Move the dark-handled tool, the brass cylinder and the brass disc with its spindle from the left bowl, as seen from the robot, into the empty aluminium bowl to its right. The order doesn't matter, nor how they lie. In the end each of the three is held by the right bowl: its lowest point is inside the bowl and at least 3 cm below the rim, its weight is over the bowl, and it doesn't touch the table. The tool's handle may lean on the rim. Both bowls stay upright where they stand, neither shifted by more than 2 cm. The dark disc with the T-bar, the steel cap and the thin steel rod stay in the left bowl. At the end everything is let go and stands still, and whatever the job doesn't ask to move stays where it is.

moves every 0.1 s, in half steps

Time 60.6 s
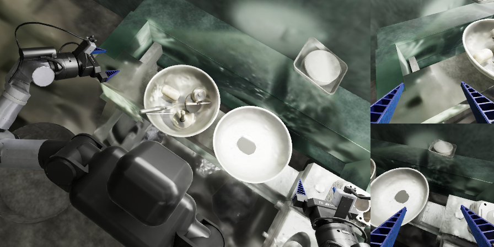C575 R603696254518560578598499478104e553676154 L430724372567558546557499418104e354690283

L504500499e501502501
L513504496497502497500e501508507
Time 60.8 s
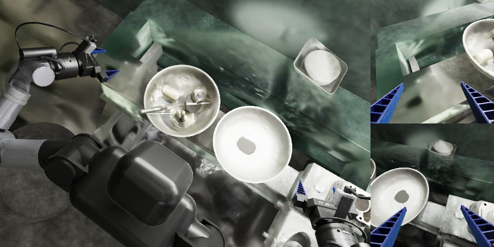C575 R603696254518560578598499478104e553676154 L430725372568558546557499418104e354690283

L527508491495506494500e505516514
L540512485490508492500e506524522
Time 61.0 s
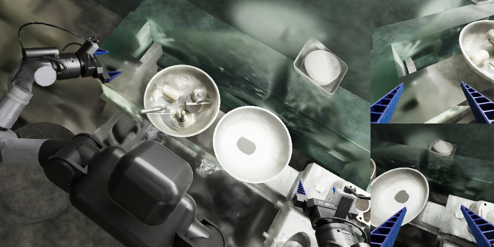C575 R603696254518560578598499478104e553676154 L434726371570557543555496416104e354692285

L553512481489508491500e510528529
L565512476486512491500e514532536
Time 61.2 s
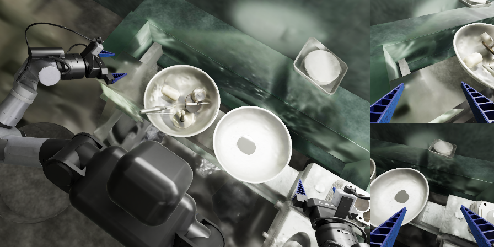C575 R603696254518560578598499478104e553676154 L439727369573557538552490415104e355695288

L576512468486516491500e519536545
L585508466485518492500e525538551
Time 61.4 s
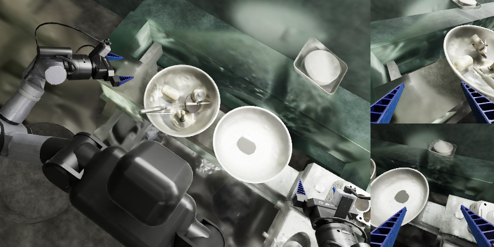C575 R603696254518560578598499478104e553676154 L447728366577556531547483413104e357699292

L591508457485520492500e530536557
L594504452486522494500e536532560
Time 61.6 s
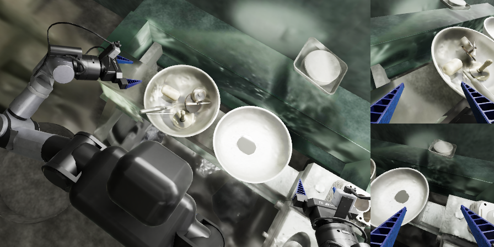C575 R603696254518560578598499478104e553676154 L456729361580556522540477411104e361703298

L596502445485524498500e540528564
L595498441487526501500e546522569
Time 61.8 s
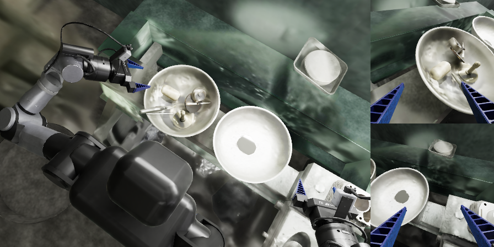C575 R603696254518560578598499478104e553676154 L466729356582556512532472410104e365705304

L589496437489528502500e549516569
L582496436490528507500e554510568
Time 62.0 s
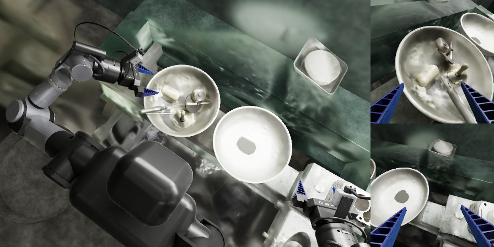C575 R603696254518560578598499478104e553676154 L475729349582558501524468408104e370707311

L574496438494526511500e556502568
L563494442498524513500e557494562
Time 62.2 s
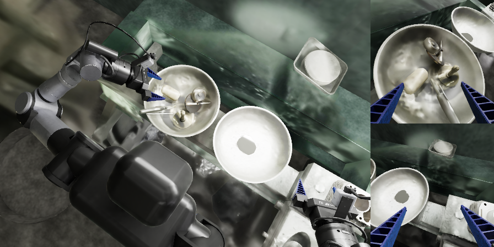C575 R603696254518560578598499478104e553676154 L482729343579561493517467407104e376707318

L554496443501524516500e555486558
L545496448502522517500e557480554
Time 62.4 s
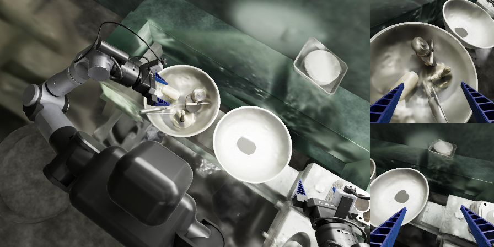C575 R603696254518560578598499478104e553676154 L487728337574566486511467406104e381705324

L536498453505518517500e554476548
L529498463508514517500e549472542
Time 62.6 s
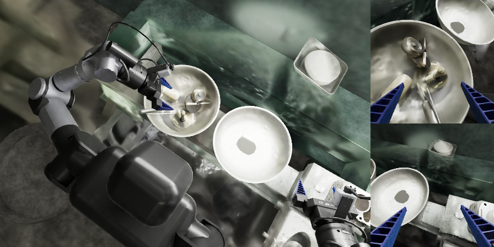C575 R603696254518560578598499478104e553676154 L491728333569570483508470405104e387703329

L520498468509514519500e547470536
L514498477511510517500e542468532
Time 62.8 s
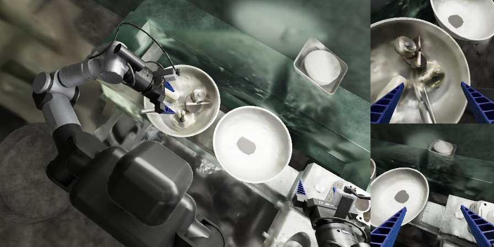C575 R603696254518560578598499478104e553676154 L493728329564575483506473404104e391700332

L511498485511508515500e536470524
L508500488509506513500e529474520
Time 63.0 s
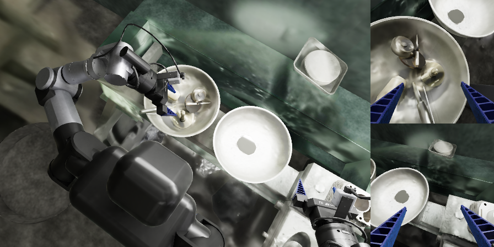C575 R603696254518560578598499478104e553676154 L494728328559579484505476403104e395697334

L505500493509504510500e523478514
L502498496507502507500e517484509
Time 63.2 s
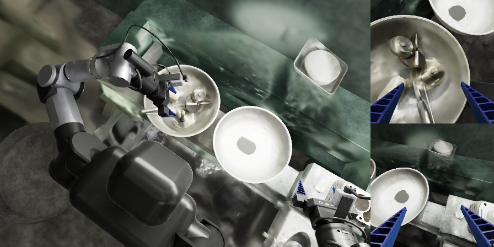C575 R603696254518560578598499478104e553676154 L494728327557581485505479402104e397695336

L500498497504502504500e508490506
Le503494503
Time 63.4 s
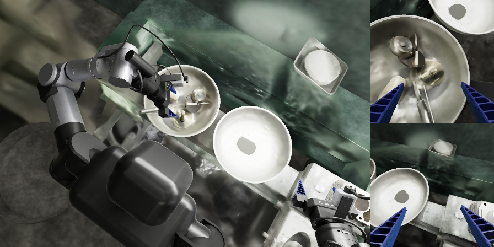C575 R603696254518560578598499478104e553676154 L494728327556582486504480402104e398694336

hold
hold
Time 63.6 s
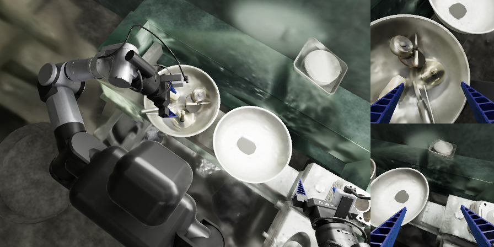C575 R603696254518560578598499478104e553676154 L494728327555582486504480402104e398694336

hold
hold
L503520494503502500460
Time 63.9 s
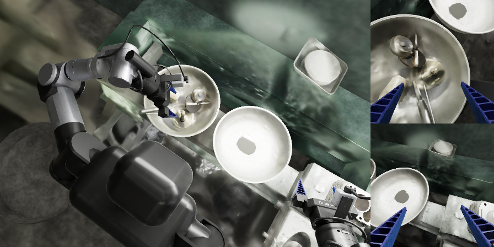C575 R603696254518560578598499478104e553676154 L494728327555582487504481402097e398694336

L508538490503504500460
L515562481503508500460
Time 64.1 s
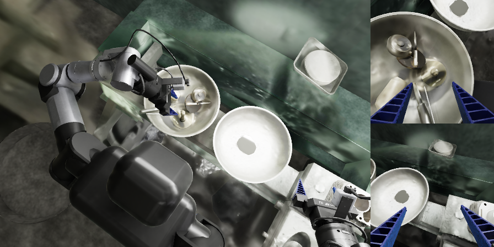C575 R603696254518560578598499478104e553676154 L495733326555582487502483401066e398697336

L521574478504508499473
L521562478500504500485
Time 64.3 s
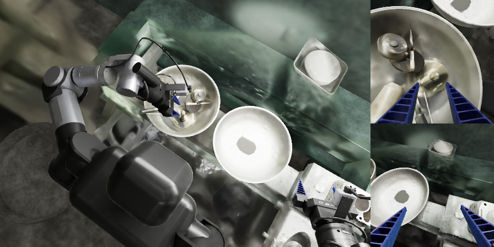C575 R603696254518560578598499478104e553676154 L498740324555582487500484401048e399700335

L519544485499502501495
L519530494
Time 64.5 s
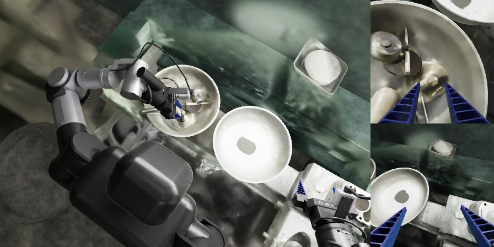C575 R603696254518560578598499478104e553676154 L499744323555583487499484401045e401703335

L517524495
L511512498499500499460
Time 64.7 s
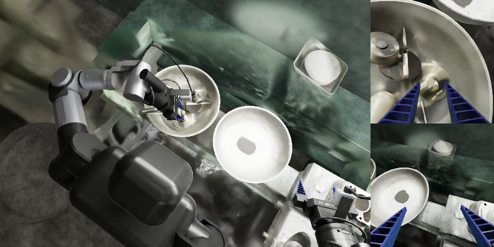C575 R603696254518560578598499478104e553676154 L501746323555583486499484401039e402704335

L504504499499500499460
L500502500500500500469
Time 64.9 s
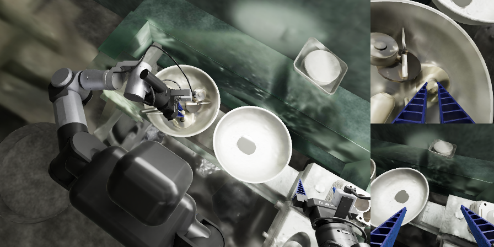C575 R603696254518560578598499478104e553676154 L501746323555582486499484401019e402705335

L500500500500498500483
L500500500500498500483
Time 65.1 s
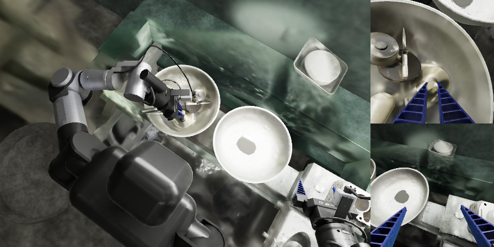C575 R603696254518560578598499478104e553676154 L501746323555582486500484401019e402705335

L500500500500500500483
L497476494
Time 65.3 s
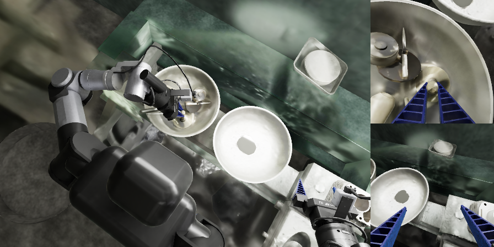C575 R603696254518560578598499478104e553676154 L501746322555583486500484401019e402704335

L494452487
L527424491
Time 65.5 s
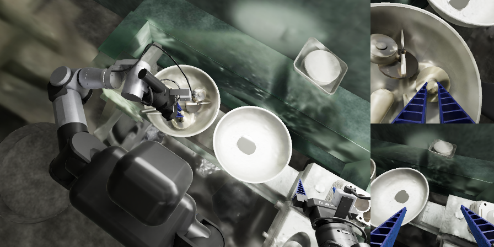C575 R603696254518560578598499478104e553676154 L501740321554583486500483401019e404702337

L557414497
L564430499
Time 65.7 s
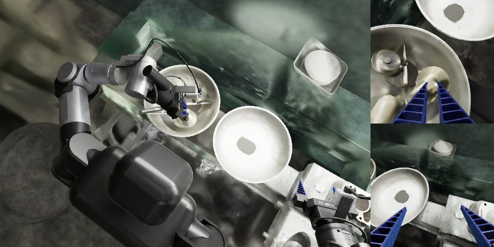C575 R603696254518560578598499478104e553676154 L507732321555583486500484401019e412699339

L551456499
L527480500
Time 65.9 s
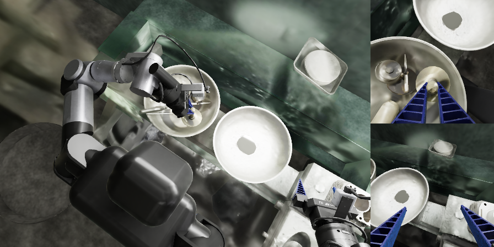C575 R603696254518560578598499478104e553676154 L511729321555582486499484401019e417697340

L511492501
hold
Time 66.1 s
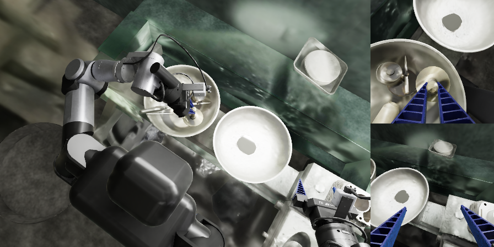C575 R603696254518560578598499478104e553676154 L512729321555583486499484401019e418697340

hold
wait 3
L520484498
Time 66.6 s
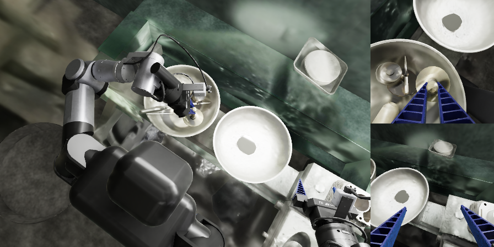C575 R603696254518560578598499478104e553676154 L512728321555583486500484401019e419696340

L538472497
L567460487
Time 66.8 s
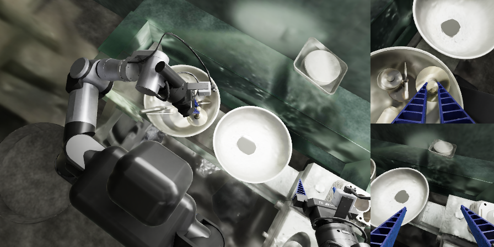C575 R603696254518560578598499478104e553676154 L517725320555582486500484401019e425694340

L586454478500500503490
L590462453
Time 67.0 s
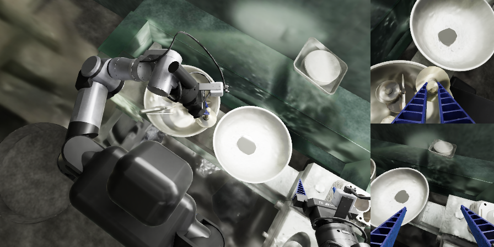C575 R603696254518560578598499478104e553676154 L527720317554583486500484401019e435691339

L588478439500500503490
L580508424500502506490
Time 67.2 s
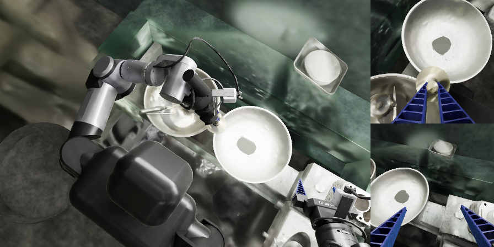C575 R603696254518560578598499478104e553676154 L536719310553583486500483401019e446689337

L576526423
L573546425
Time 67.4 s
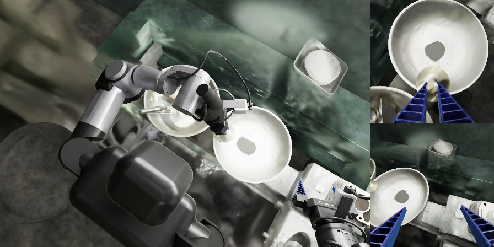C575 R603696254518560578598499478104e553676154 L544722302553584486500484401019e454689333

L570556431
L565566435
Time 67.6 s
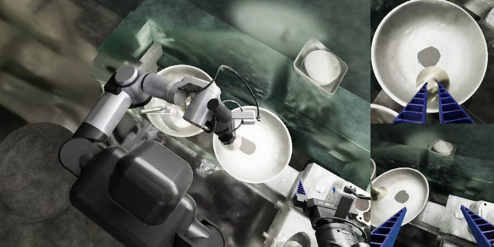C575 R603696254518560578598499478104e553676154 L551729295553584486500484401019e461691329

L567570436
L561568442500502503490
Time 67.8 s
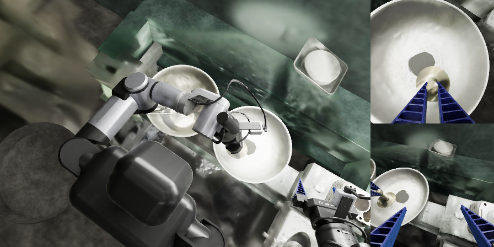C575 R603696254518560578598499478104e553676154 L558736288552584486499484401019e467694324

L556564446e547504454
L535550470e525500474
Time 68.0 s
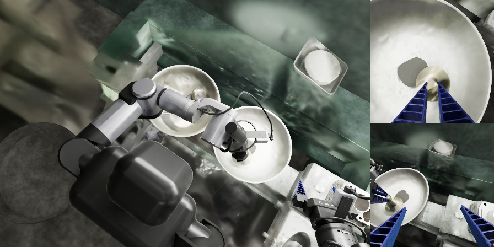C575 R603696254518560578598499478104e553676154 L563742283552584485499483401019e471695320

L515540489
L504524499500498500525
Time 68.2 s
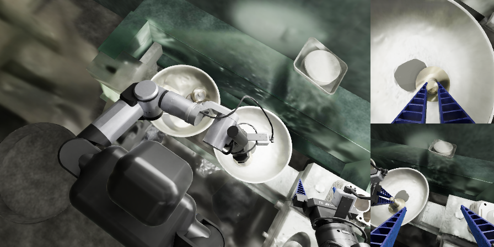C575 R603696254518560578598499478104e553676154 L564745282552584486499484401021e472695319

L500512497500500500525
L499504501500500500520
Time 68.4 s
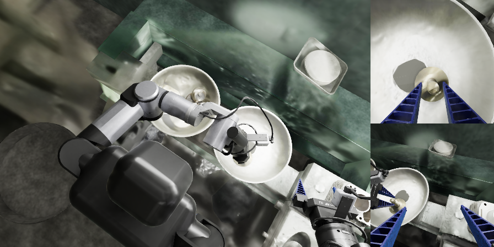C575 R603696254518560578598499478104e553676154 L564745282552584486499484401040e472695319

L497504500e498490504
L497504500e498490504
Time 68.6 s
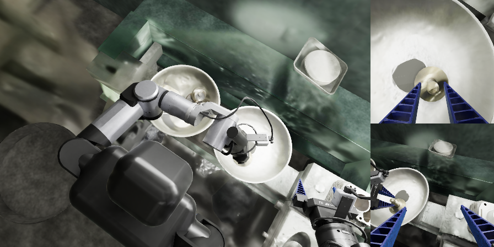C575 R603696254518560578598499478104e553676154 L564746282552584486500483401042e472695319

hold
hold
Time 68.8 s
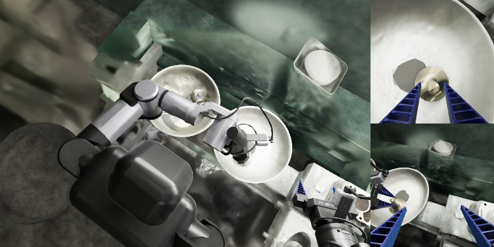C575 R603696254518560578598499478104e553676154 L564746282552584486500484401042e471694320

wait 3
L486480505
L473460509
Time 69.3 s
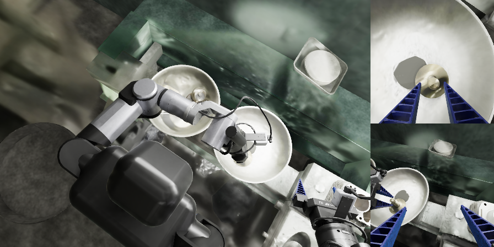C575 R603696254518560578598499478104e553676154 L562744283551585486500483401042e470693321

L449452536503504500500
L428456558504510502500
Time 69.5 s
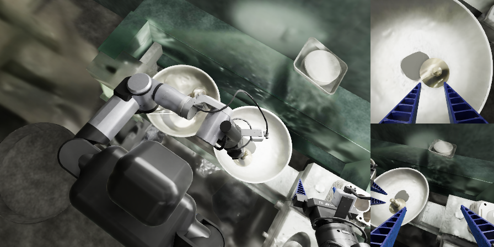C575 R603696254518560578598499478104e553676154 L556739287551585485497485401042e465691325

L416466574504510504528
L413472574505512506528
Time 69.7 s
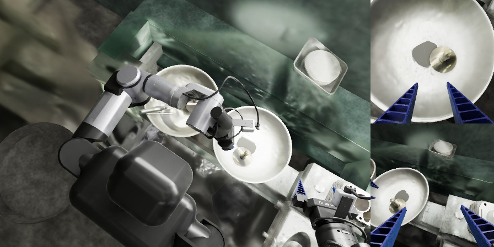C575 R603696254518560578598499478104e553676154 L547736295548586485494486401060e458689331

L412482578507514505517
L411486581507514505500
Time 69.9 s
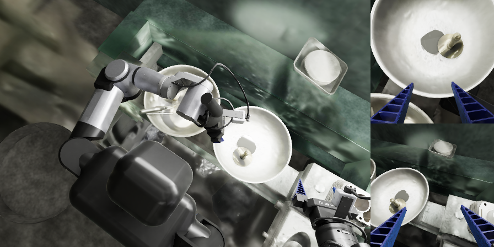C575 R603696254518560578598499478104e553676154 L538734303546588485488489401070e449688335

L409494581507514507500
L411496581507516507500
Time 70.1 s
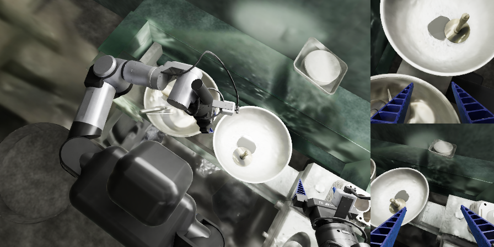C575 R603696254518560578598499478104e553676154 L528733312542589484482491402070e441688339

L411500581508516506500
L411500581508514506500
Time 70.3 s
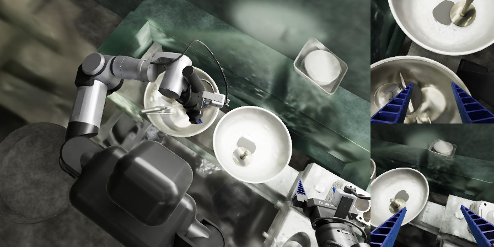C575 R603696254518560578598499478104e553676154 L519733320539591485476494403070e433687340

L410500579507514507500
L410500579507516507500
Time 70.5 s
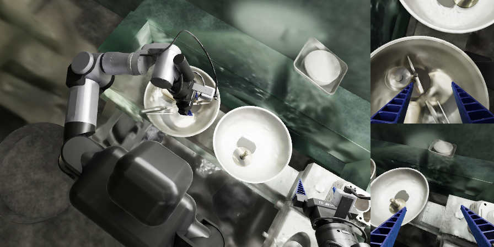C575 R603696254518560578598499478104e553676154 L509733328536592485470496405070e425686341

L410500582507514507500
L410500582507514507500
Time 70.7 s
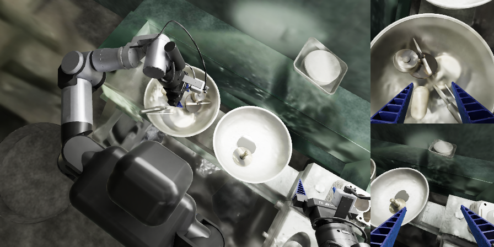C575 R603696254518560578598499478104e553676154 L500733337533593485464498407070e418685341

L411500581507514507500
L414500578505512506500
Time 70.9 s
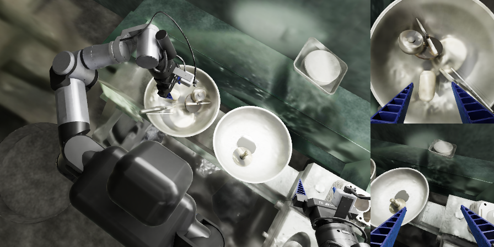C575 R603696254518560578598499478104e553676154 L491733345529594486459499409070e412683341

L435500559504508504500e458476492
L453500543503506503500e471476494
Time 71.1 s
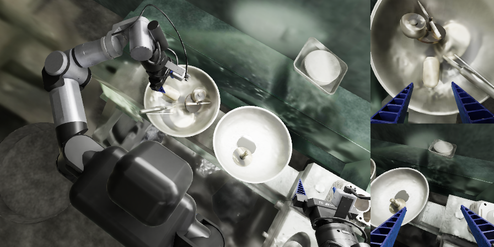C575 R603696254518560578598499478104e553676154 L485733350528595486456500410070e408681340

L479500522
L494500508
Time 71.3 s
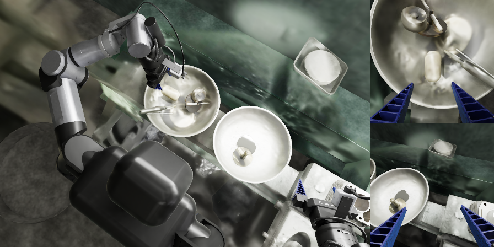C575 R603696254518560578598499478104e553676154 L483733352527595486455500411070e407680340

hold
hold
L501522499
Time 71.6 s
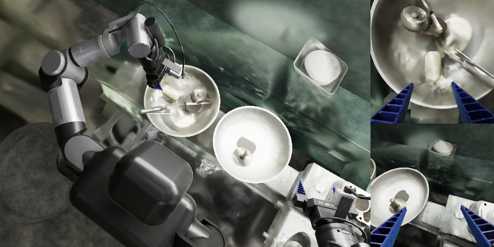C575 R603696254518560578598499478104e553676154 L483734352528595486455500411070e407681340

L506544497500504500500
L506574492499508499500
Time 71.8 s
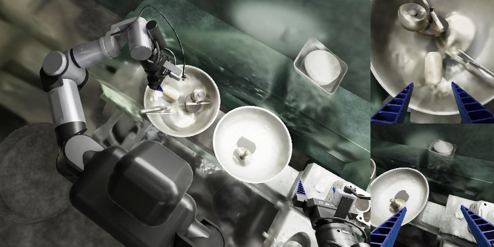C575 R603696254518560578598499478104e553676154 L484739352528595486454501411070e407683340

L509590489497510497500
L508578488
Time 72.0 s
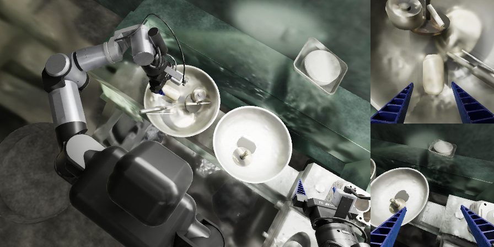C575 R603696254518560578598499478104e553676154 L485748351528595484451500413070e406687340

L510556491
L510538493
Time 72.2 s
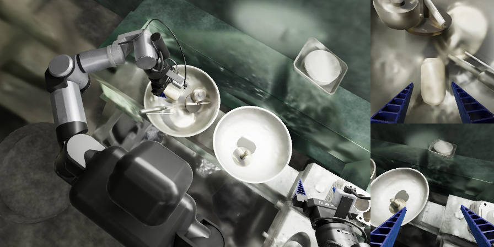C575 R603696254518560578598499478104e553676154 L486753350528595484451500413070e407689340

L507534493
L504518496500500500460
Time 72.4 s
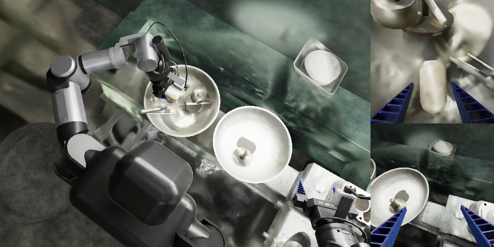C575 R603696254518560578598499478104e553676154 L487755350528595484451500413064e407690340

L500506497500500500460
L500502500500500500460
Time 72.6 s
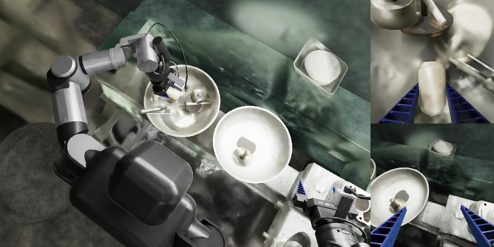C575 R603696254518560578598499478104e553676154 L487756349528595484450500413046e407691339

L500502500501500501460
L500502500501500501460
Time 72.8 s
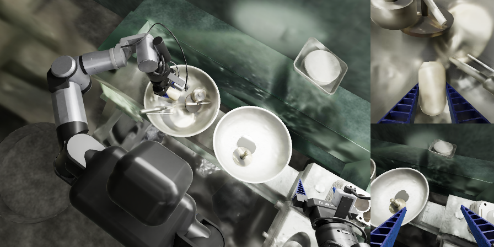C575 R603696254518560578598499478104e553676154 L487756349528595484451500413046e408691340

L499502501500500500460
L499476501
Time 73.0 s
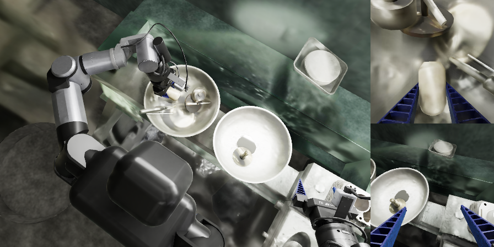C575 R603696254518560578598499478104e553676154 L487755349528595484450500413046e408690340

L500450500
L530420491
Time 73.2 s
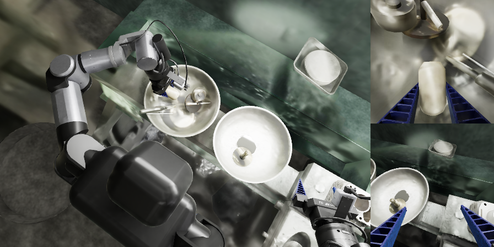C575 R603696254518560578598499478104e553676154 L487750349527595483451499413046e409688340

L555410477502498496490
L561430472
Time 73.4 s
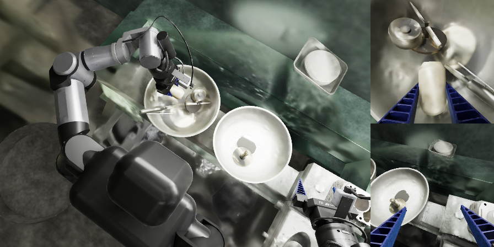C575 R603696254518560578598499478104e553676154 L493742346528595484452500413046e413686341

L552456477502498496490
L529482487
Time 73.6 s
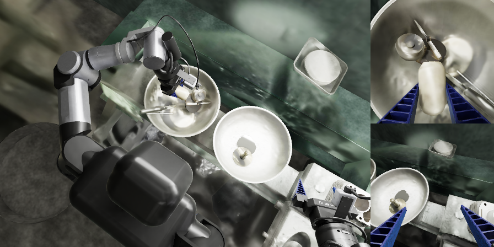C575 R603696254518560578598499478104e553676154 L497738343529594484452500412046e416685341

L510492499
L500498503
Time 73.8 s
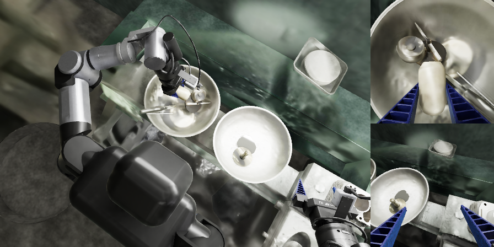C575 R603696254518560578598499478104e553676154 L498738343530594484452500412046e417684341

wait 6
L519488488
L535480473499498499490
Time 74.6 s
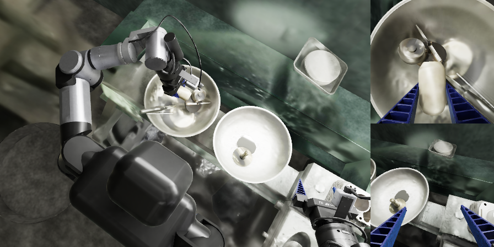C575 R603696254518560578598499478104e553676154 L500737342530594485453501412046e419684341

L563474450497498497490
L578472440497496497490
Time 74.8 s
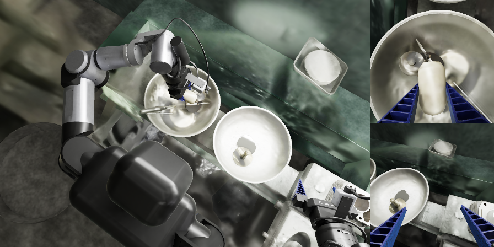C575 R603696254518560578598499478104e553676154 L507734337531594484454500411046e425684341

L591474430497494494490
L592478432499492493490
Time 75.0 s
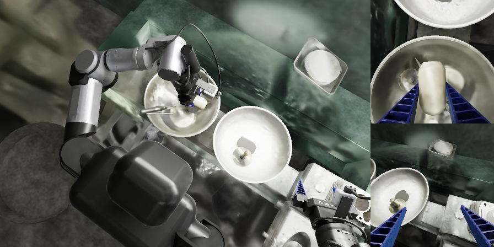C575 R603696254518560578598499478104e553676154 L516731330534593484457500410046e433683340

L595486429498492491490
L598492429496490490490
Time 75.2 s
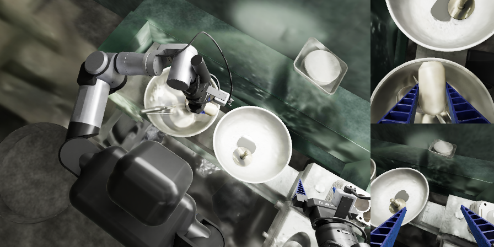C575 R603696254518560578598499478104e553676154 L526730322537592485461501408046e440683339

L598504432495490488490
L598512435495490488490
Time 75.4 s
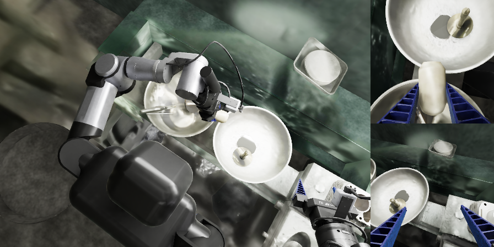C575 R603696254518560578598499478104e553676154 L536730315542589485464501407046e448684336

L597530444496490493490
L597544449497492494490
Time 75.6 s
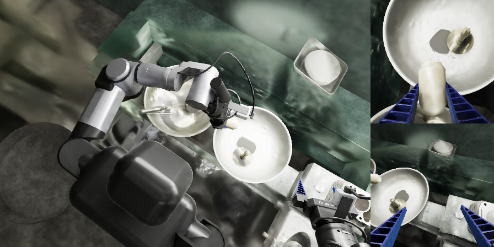C575 R603696254518560578598499478104e553676154 L547734310545588485467501406046e455685333

L591562463497494497490
L586574470497496497490
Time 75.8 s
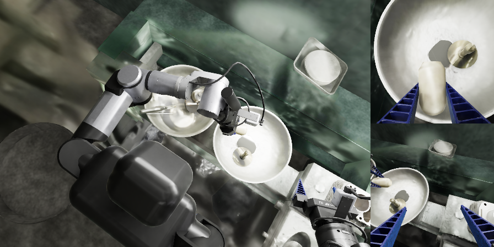C575 R603696254518560578598499478104e553676154 L556740306547587485469500405046e463688328

L579578479
L570576482499496499490
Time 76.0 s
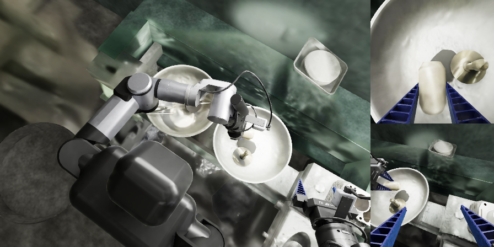C575 R603696254518560578598499478104e553676154 L564748303547587485469500405046e468691323

L544562492
L520548495
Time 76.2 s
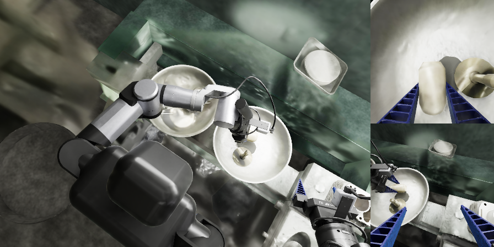C575 R603696254518560578598499478104e553676154 L568753302548587485470500404046e471694319

L507526502499498501517
L501512499499500501517
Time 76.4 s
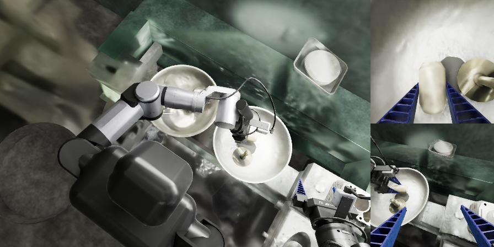C575 R603696254518560578598499478104e553676154 L568755303548587485471500404053e472695319

L501504499500500500515e501490501
L500504497e501490501
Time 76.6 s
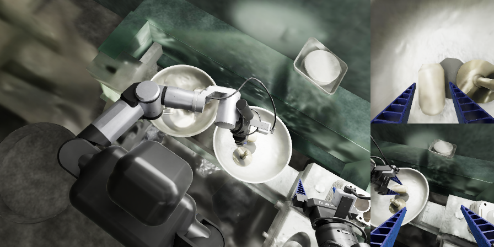C575 R603696254518560578598499478104e553676154 L569755302548586485471500404062e472694319

L497506503
L497506500
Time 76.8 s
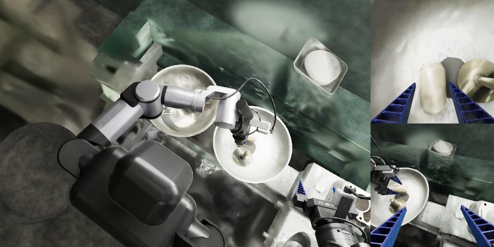C575 R603696254518560578598499478104e553676154 L569755302548587485471500404062e472693319

L499504499
L499504499
L497504500
L497504500
L497506500
L499506499
L499506499
L499506499
L499506499
L499506499
hold
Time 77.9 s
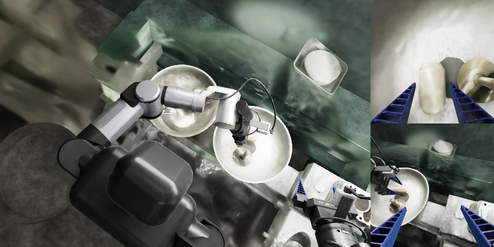C575 R603696254518560578598499478104e553676154 L568756302548587486471500404062e472693319

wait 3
L488478505
L476458509
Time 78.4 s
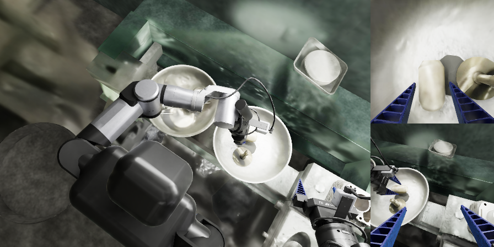C575 R603696254518560578598499478104e553676154 L567754303547587486471500404062e470692321

L454432515500496500500
L438420516499494501500
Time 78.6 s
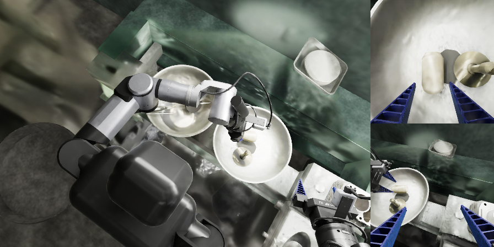C575 R603696254518560578598499478104e553676154 L561747305547587486474499403062e466689325

L423414522497492503500
L414414524496488504500
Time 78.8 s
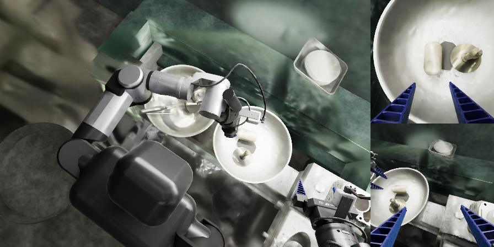C575 R603696254518560578598499478104e553676154 L553739308546588487478497402062e460685330

L404426528494482505477
L398440528494480505477
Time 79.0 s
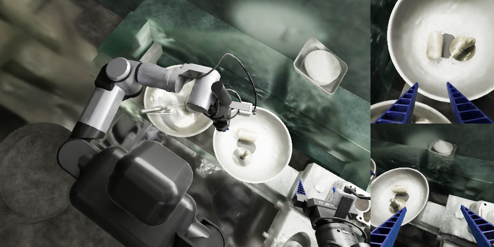C575 R603696254518560578598499478104e553676154 L542731311545588488486494401047e452682334

L388462532493476507486
L384478533491472508500
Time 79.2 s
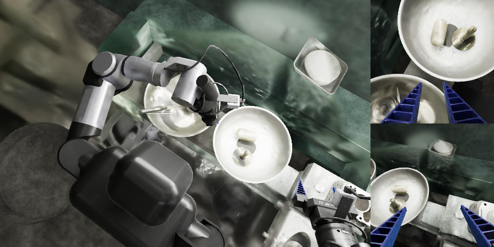C575 R603696254518560578598499478104e553676154 L531728314544589489497490401040e442680338

L380490534490470509500
L380496534488470511500
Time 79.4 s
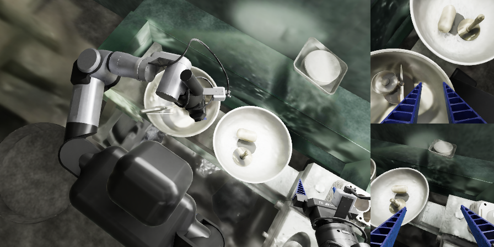C575 R603696254518560578598499478104e553676154 L518727318541591490509485401039e431679340

L381500536488470511500
L381500536491468511500
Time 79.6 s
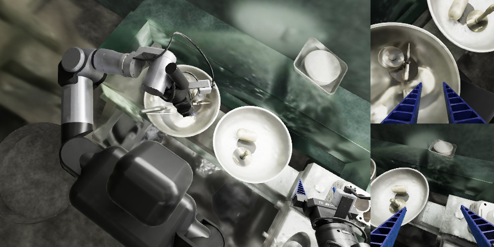C575 R603696254518560578598499478104e553676154 L506727322539592491521482404039e420678341

L381500536491468511500
L381500536488468511500
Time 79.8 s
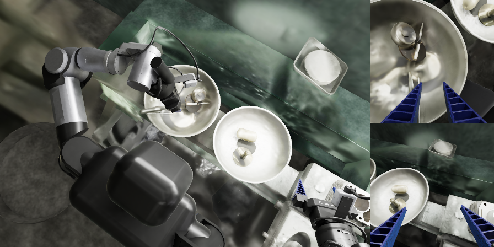C575 R603696254518560578598499478104e553676154 L494728326536593492533479408039e408676339

L384500536488468511500
L388498535490470509500
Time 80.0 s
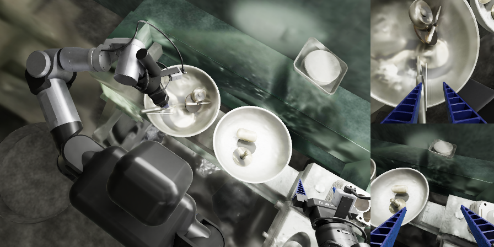C575 R603696254518560578598499478104e553676154 L482727329533594491544476414039e398673336

L412498526494476508500
L438500518497482506500
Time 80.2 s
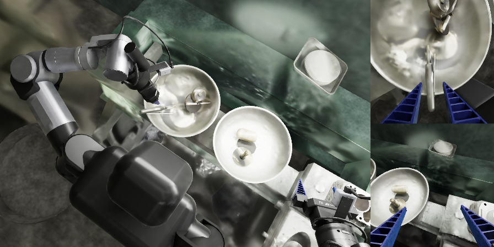C575 R603696254518560578598499478104e553676154 L473727332532595492552476418039e390671332

L471500507497492503500
L491500502e494506497
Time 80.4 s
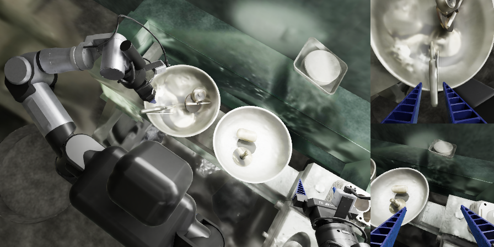C575 R603696254518560578598499478104e553676154 L471728332531595492554475420039e388670331

hold
hold
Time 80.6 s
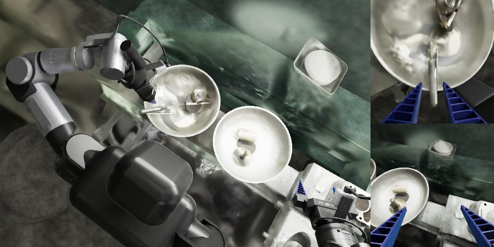C575 R603696254518560578598499478104e553676154 L471728332531595492554475420039e388670331

hold
hold
L502520496
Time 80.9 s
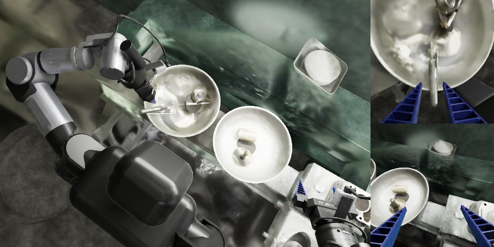C575 R603696254518560578598499478104e553676154 L471728333531595492554475420039e388671331

L506540492
L511568482499498501500
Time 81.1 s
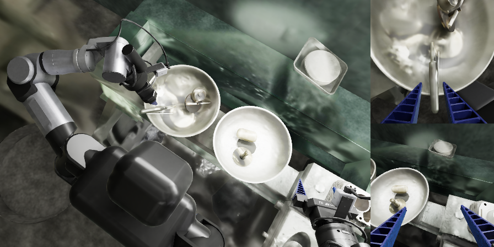C575 R603696254518560578598499478104e553676154 L472733332531595493555476420039e389672332

L514584479
L511574479
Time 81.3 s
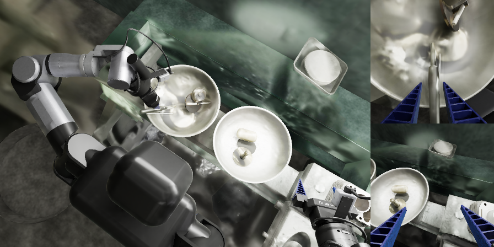C575 R603696254518560578598499478104e553676154 L474741331531595493555476420039e389676333

L511554485
L510538493
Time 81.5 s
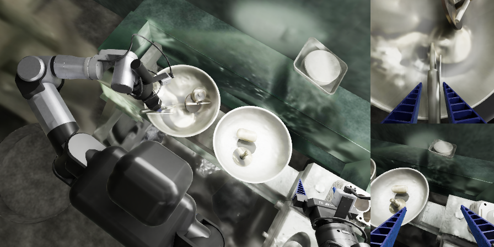C575 R603696254518560578598499478104e553676154 L475746330531595493555476420039e391678334

L507532493
L504518496499500499461
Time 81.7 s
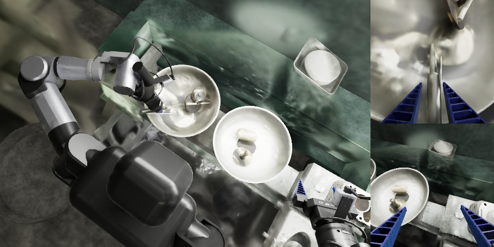C575 R603696254518560578598499478104e553676154 L476749329531595492555475420032e391680334

L502506496497500500461
L499500499500500500475
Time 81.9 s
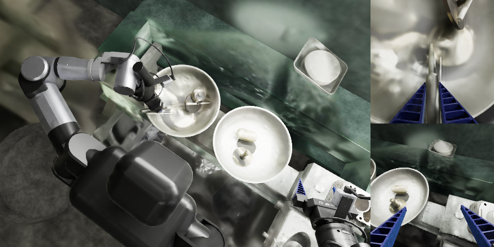C575 R603696254518560578598499478104e553676154 L476749329532595492555475421023e391680334

L499500499500500500478
L499500499500500500478
L499500499500500500478
L499478499
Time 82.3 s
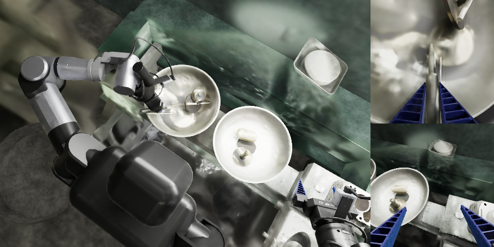C575 R603696254518560578598499478104e553676154 L476748329531595492556475421023e391679334

L499456499
L519426497503506500490
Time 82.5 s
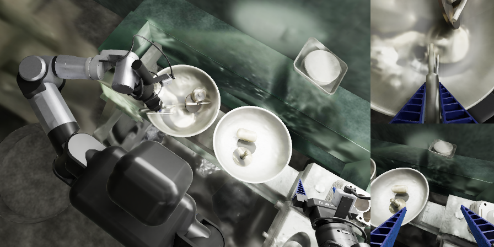C575 R603696254518560578598499478104e553676154 L476743328530595491555475420023e392678334

L533412492504510499490
L543428488506512497490
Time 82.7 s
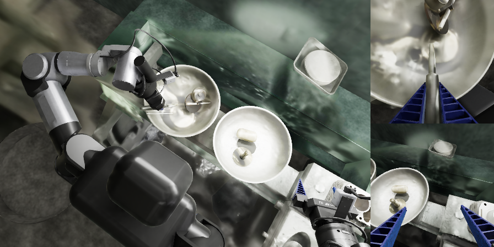C575 R603696254518560578598499478104e553676154 L479735327530595492552476418023e397677336

L540456488504512499490
L524480491501508499490
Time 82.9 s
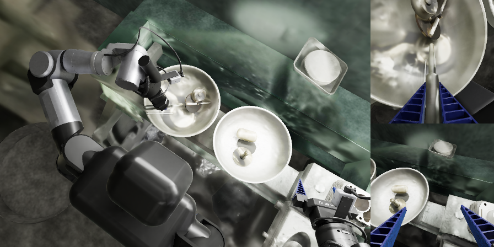C575 R603696254518560578598499478104e553676154 L483731326530595492549477416023e401676338

L509494498
hold
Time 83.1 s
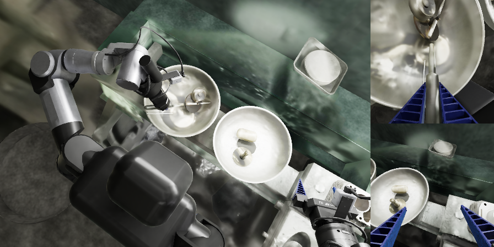C575 R603696254518560578598499478104e553676154 L484731326531595492548477416023e402677338

hold
L519490494503506500490
L539478486506514500490
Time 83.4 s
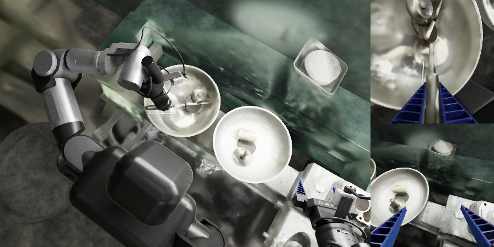C575 R603696254518560578598499478104e553676154 L486730325530595492546478414023e405677339

L572472478507526499490
L593472474510534499490
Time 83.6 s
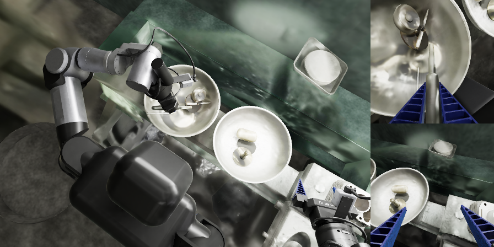C575 R603696254518560578598499478104e553676154 L494727323529595491536480409023e415677341

L606480471513540499490
L609488474514544498490
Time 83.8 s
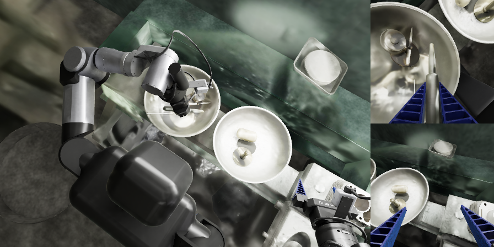C575 R603696254518560578598499478104e553676154 L505726319529595491521485403023e428677341

L612498474513544499490
L612500474513542499490e612476468
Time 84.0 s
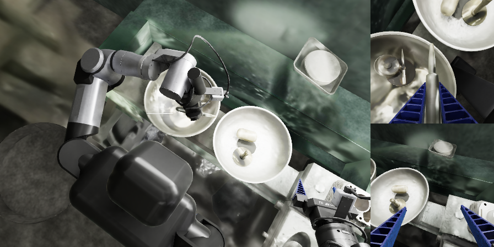C575 R603696254518560578598499478104e553676154 L517726316527596491504490401023e441676338

L606512468513540499490e602478461
L602524466513536499490
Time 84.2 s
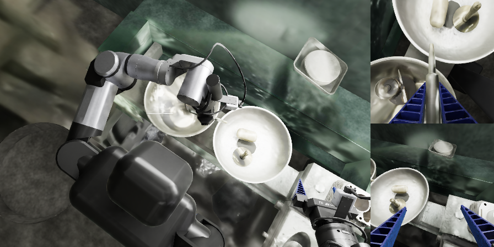C575 R603696254518560578598499478104e553676154 L528727313527596492489494401023e451675334

L588548457511530501490
L577562451508524500490
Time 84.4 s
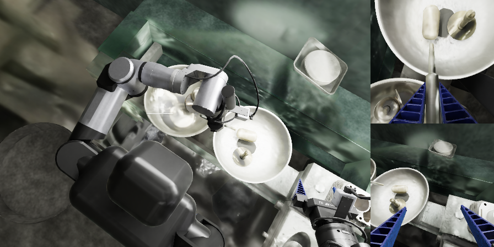C575 R603696254518560578598499478104e553676154 L537733308526596492479498402023e460676329

L557572450506518500490
L545574454503510500490
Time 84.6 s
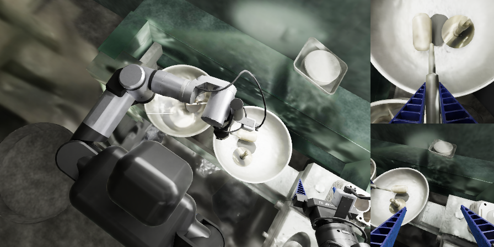C575 R603696254518560578598499478104e553676154 L543740303526596493473500404023e466679326

L524562473
L509546489500502500490
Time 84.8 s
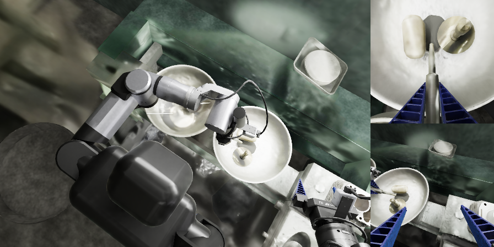C575 R603696254518560578598499478104e553676154 L545746300525596493472500404023e468682324

L501522501501502499516
L499510499500502500516
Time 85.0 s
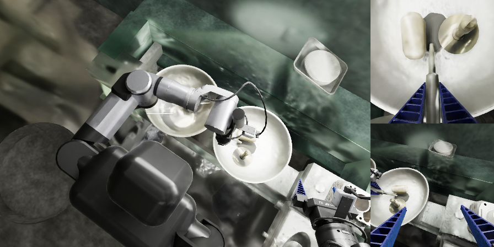C575 R603696254518560578598499478104e553676154 L545748300525596493472500404030e468683324

L501502499500500500514
hold
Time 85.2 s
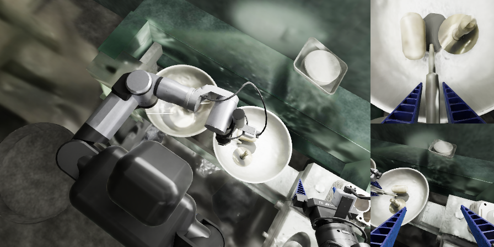C575 R603696254518560578598499478104e553676154 L545748300525596493472500404038e468683324

hold
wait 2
L496480501
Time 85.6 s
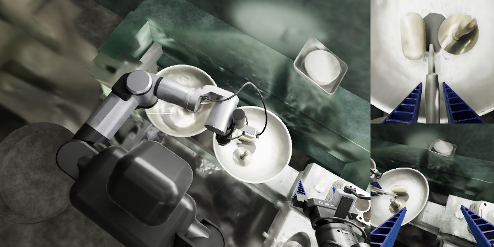C575 R603696254518560578598499478104e553676154 L545748300525597493472500404038e468683324

L491460502
L491428502
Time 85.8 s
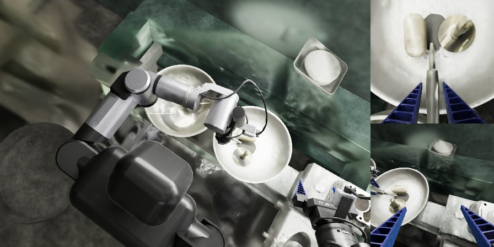C575 R603696254518560578598499478104e553676154 L544743301525597493472500404038e467680324

L493412501
L483404508500502497540
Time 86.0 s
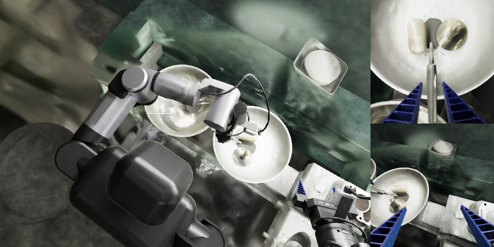C575 R603696254518560578598499478104e553676154 L542734301525597493472500404045e467676324

L470408514500500497540
L463444515500500500540
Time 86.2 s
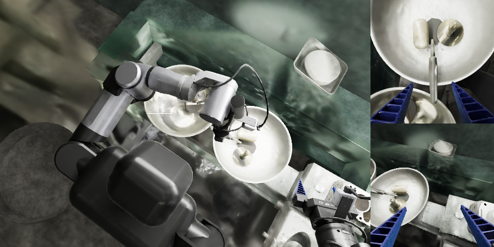C575 R603696254518560578598499478104e553676154 L539726303525596493472500404076e464672326

L461476511500502500534
L476496506500502500522
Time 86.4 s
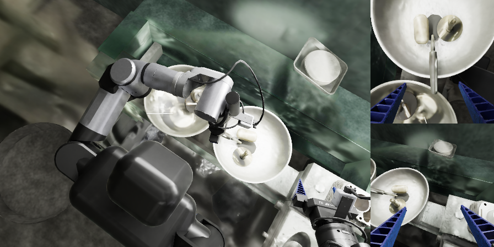C575 R603696254518560578598499478104e553676154 L536724304525596493472500404098e461671328

L492498500500500500509e488490505
Le496490501
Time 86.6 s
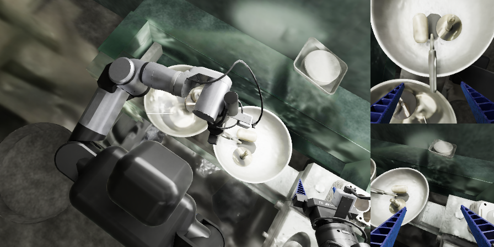C575 R603696254518560578598499478104e553676154 L535724304525596493472500404103e461671328

hold
hold
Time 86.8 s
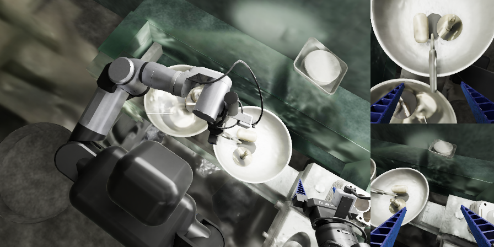C575 R603696254518560578598499478104e553676154 L535724304525596493472500404103e461670328

hold
hold
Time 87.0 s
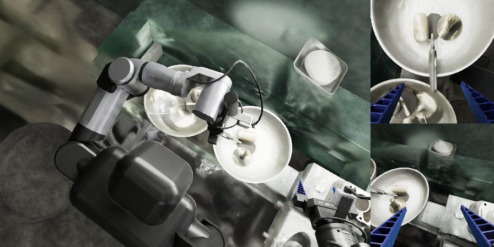C575 R603696254518560578598499478104e553676154 L535724304525597493472500404103e460670328

hold
hold
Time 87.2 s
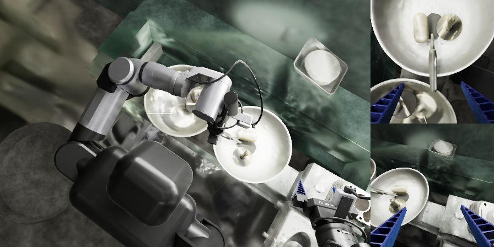C575 R603696254518560578598499478104e553676154 L535724304525596493472500404103e460670328

hold
hold
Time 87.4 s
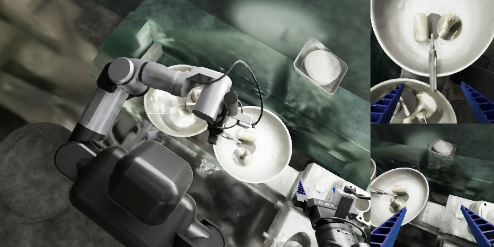C575 R603696254518560578598499478104e553676154 L535724304525596493472500404103e460670328

hold
hold
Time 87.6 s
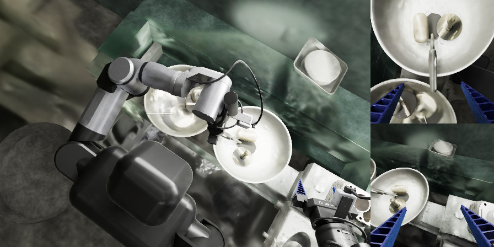C575 R603696254518560578598499478104e553676154 L535724304525596493472500404103e460670328

hold
hold
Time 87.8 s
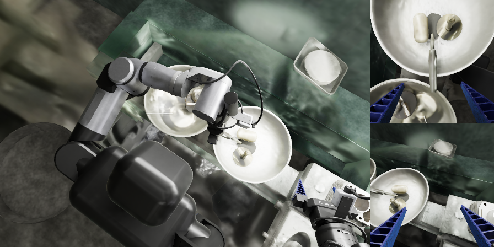C575 R603696254518560578598499478104e553676154 L535724304525596493472500404103e460670328

done
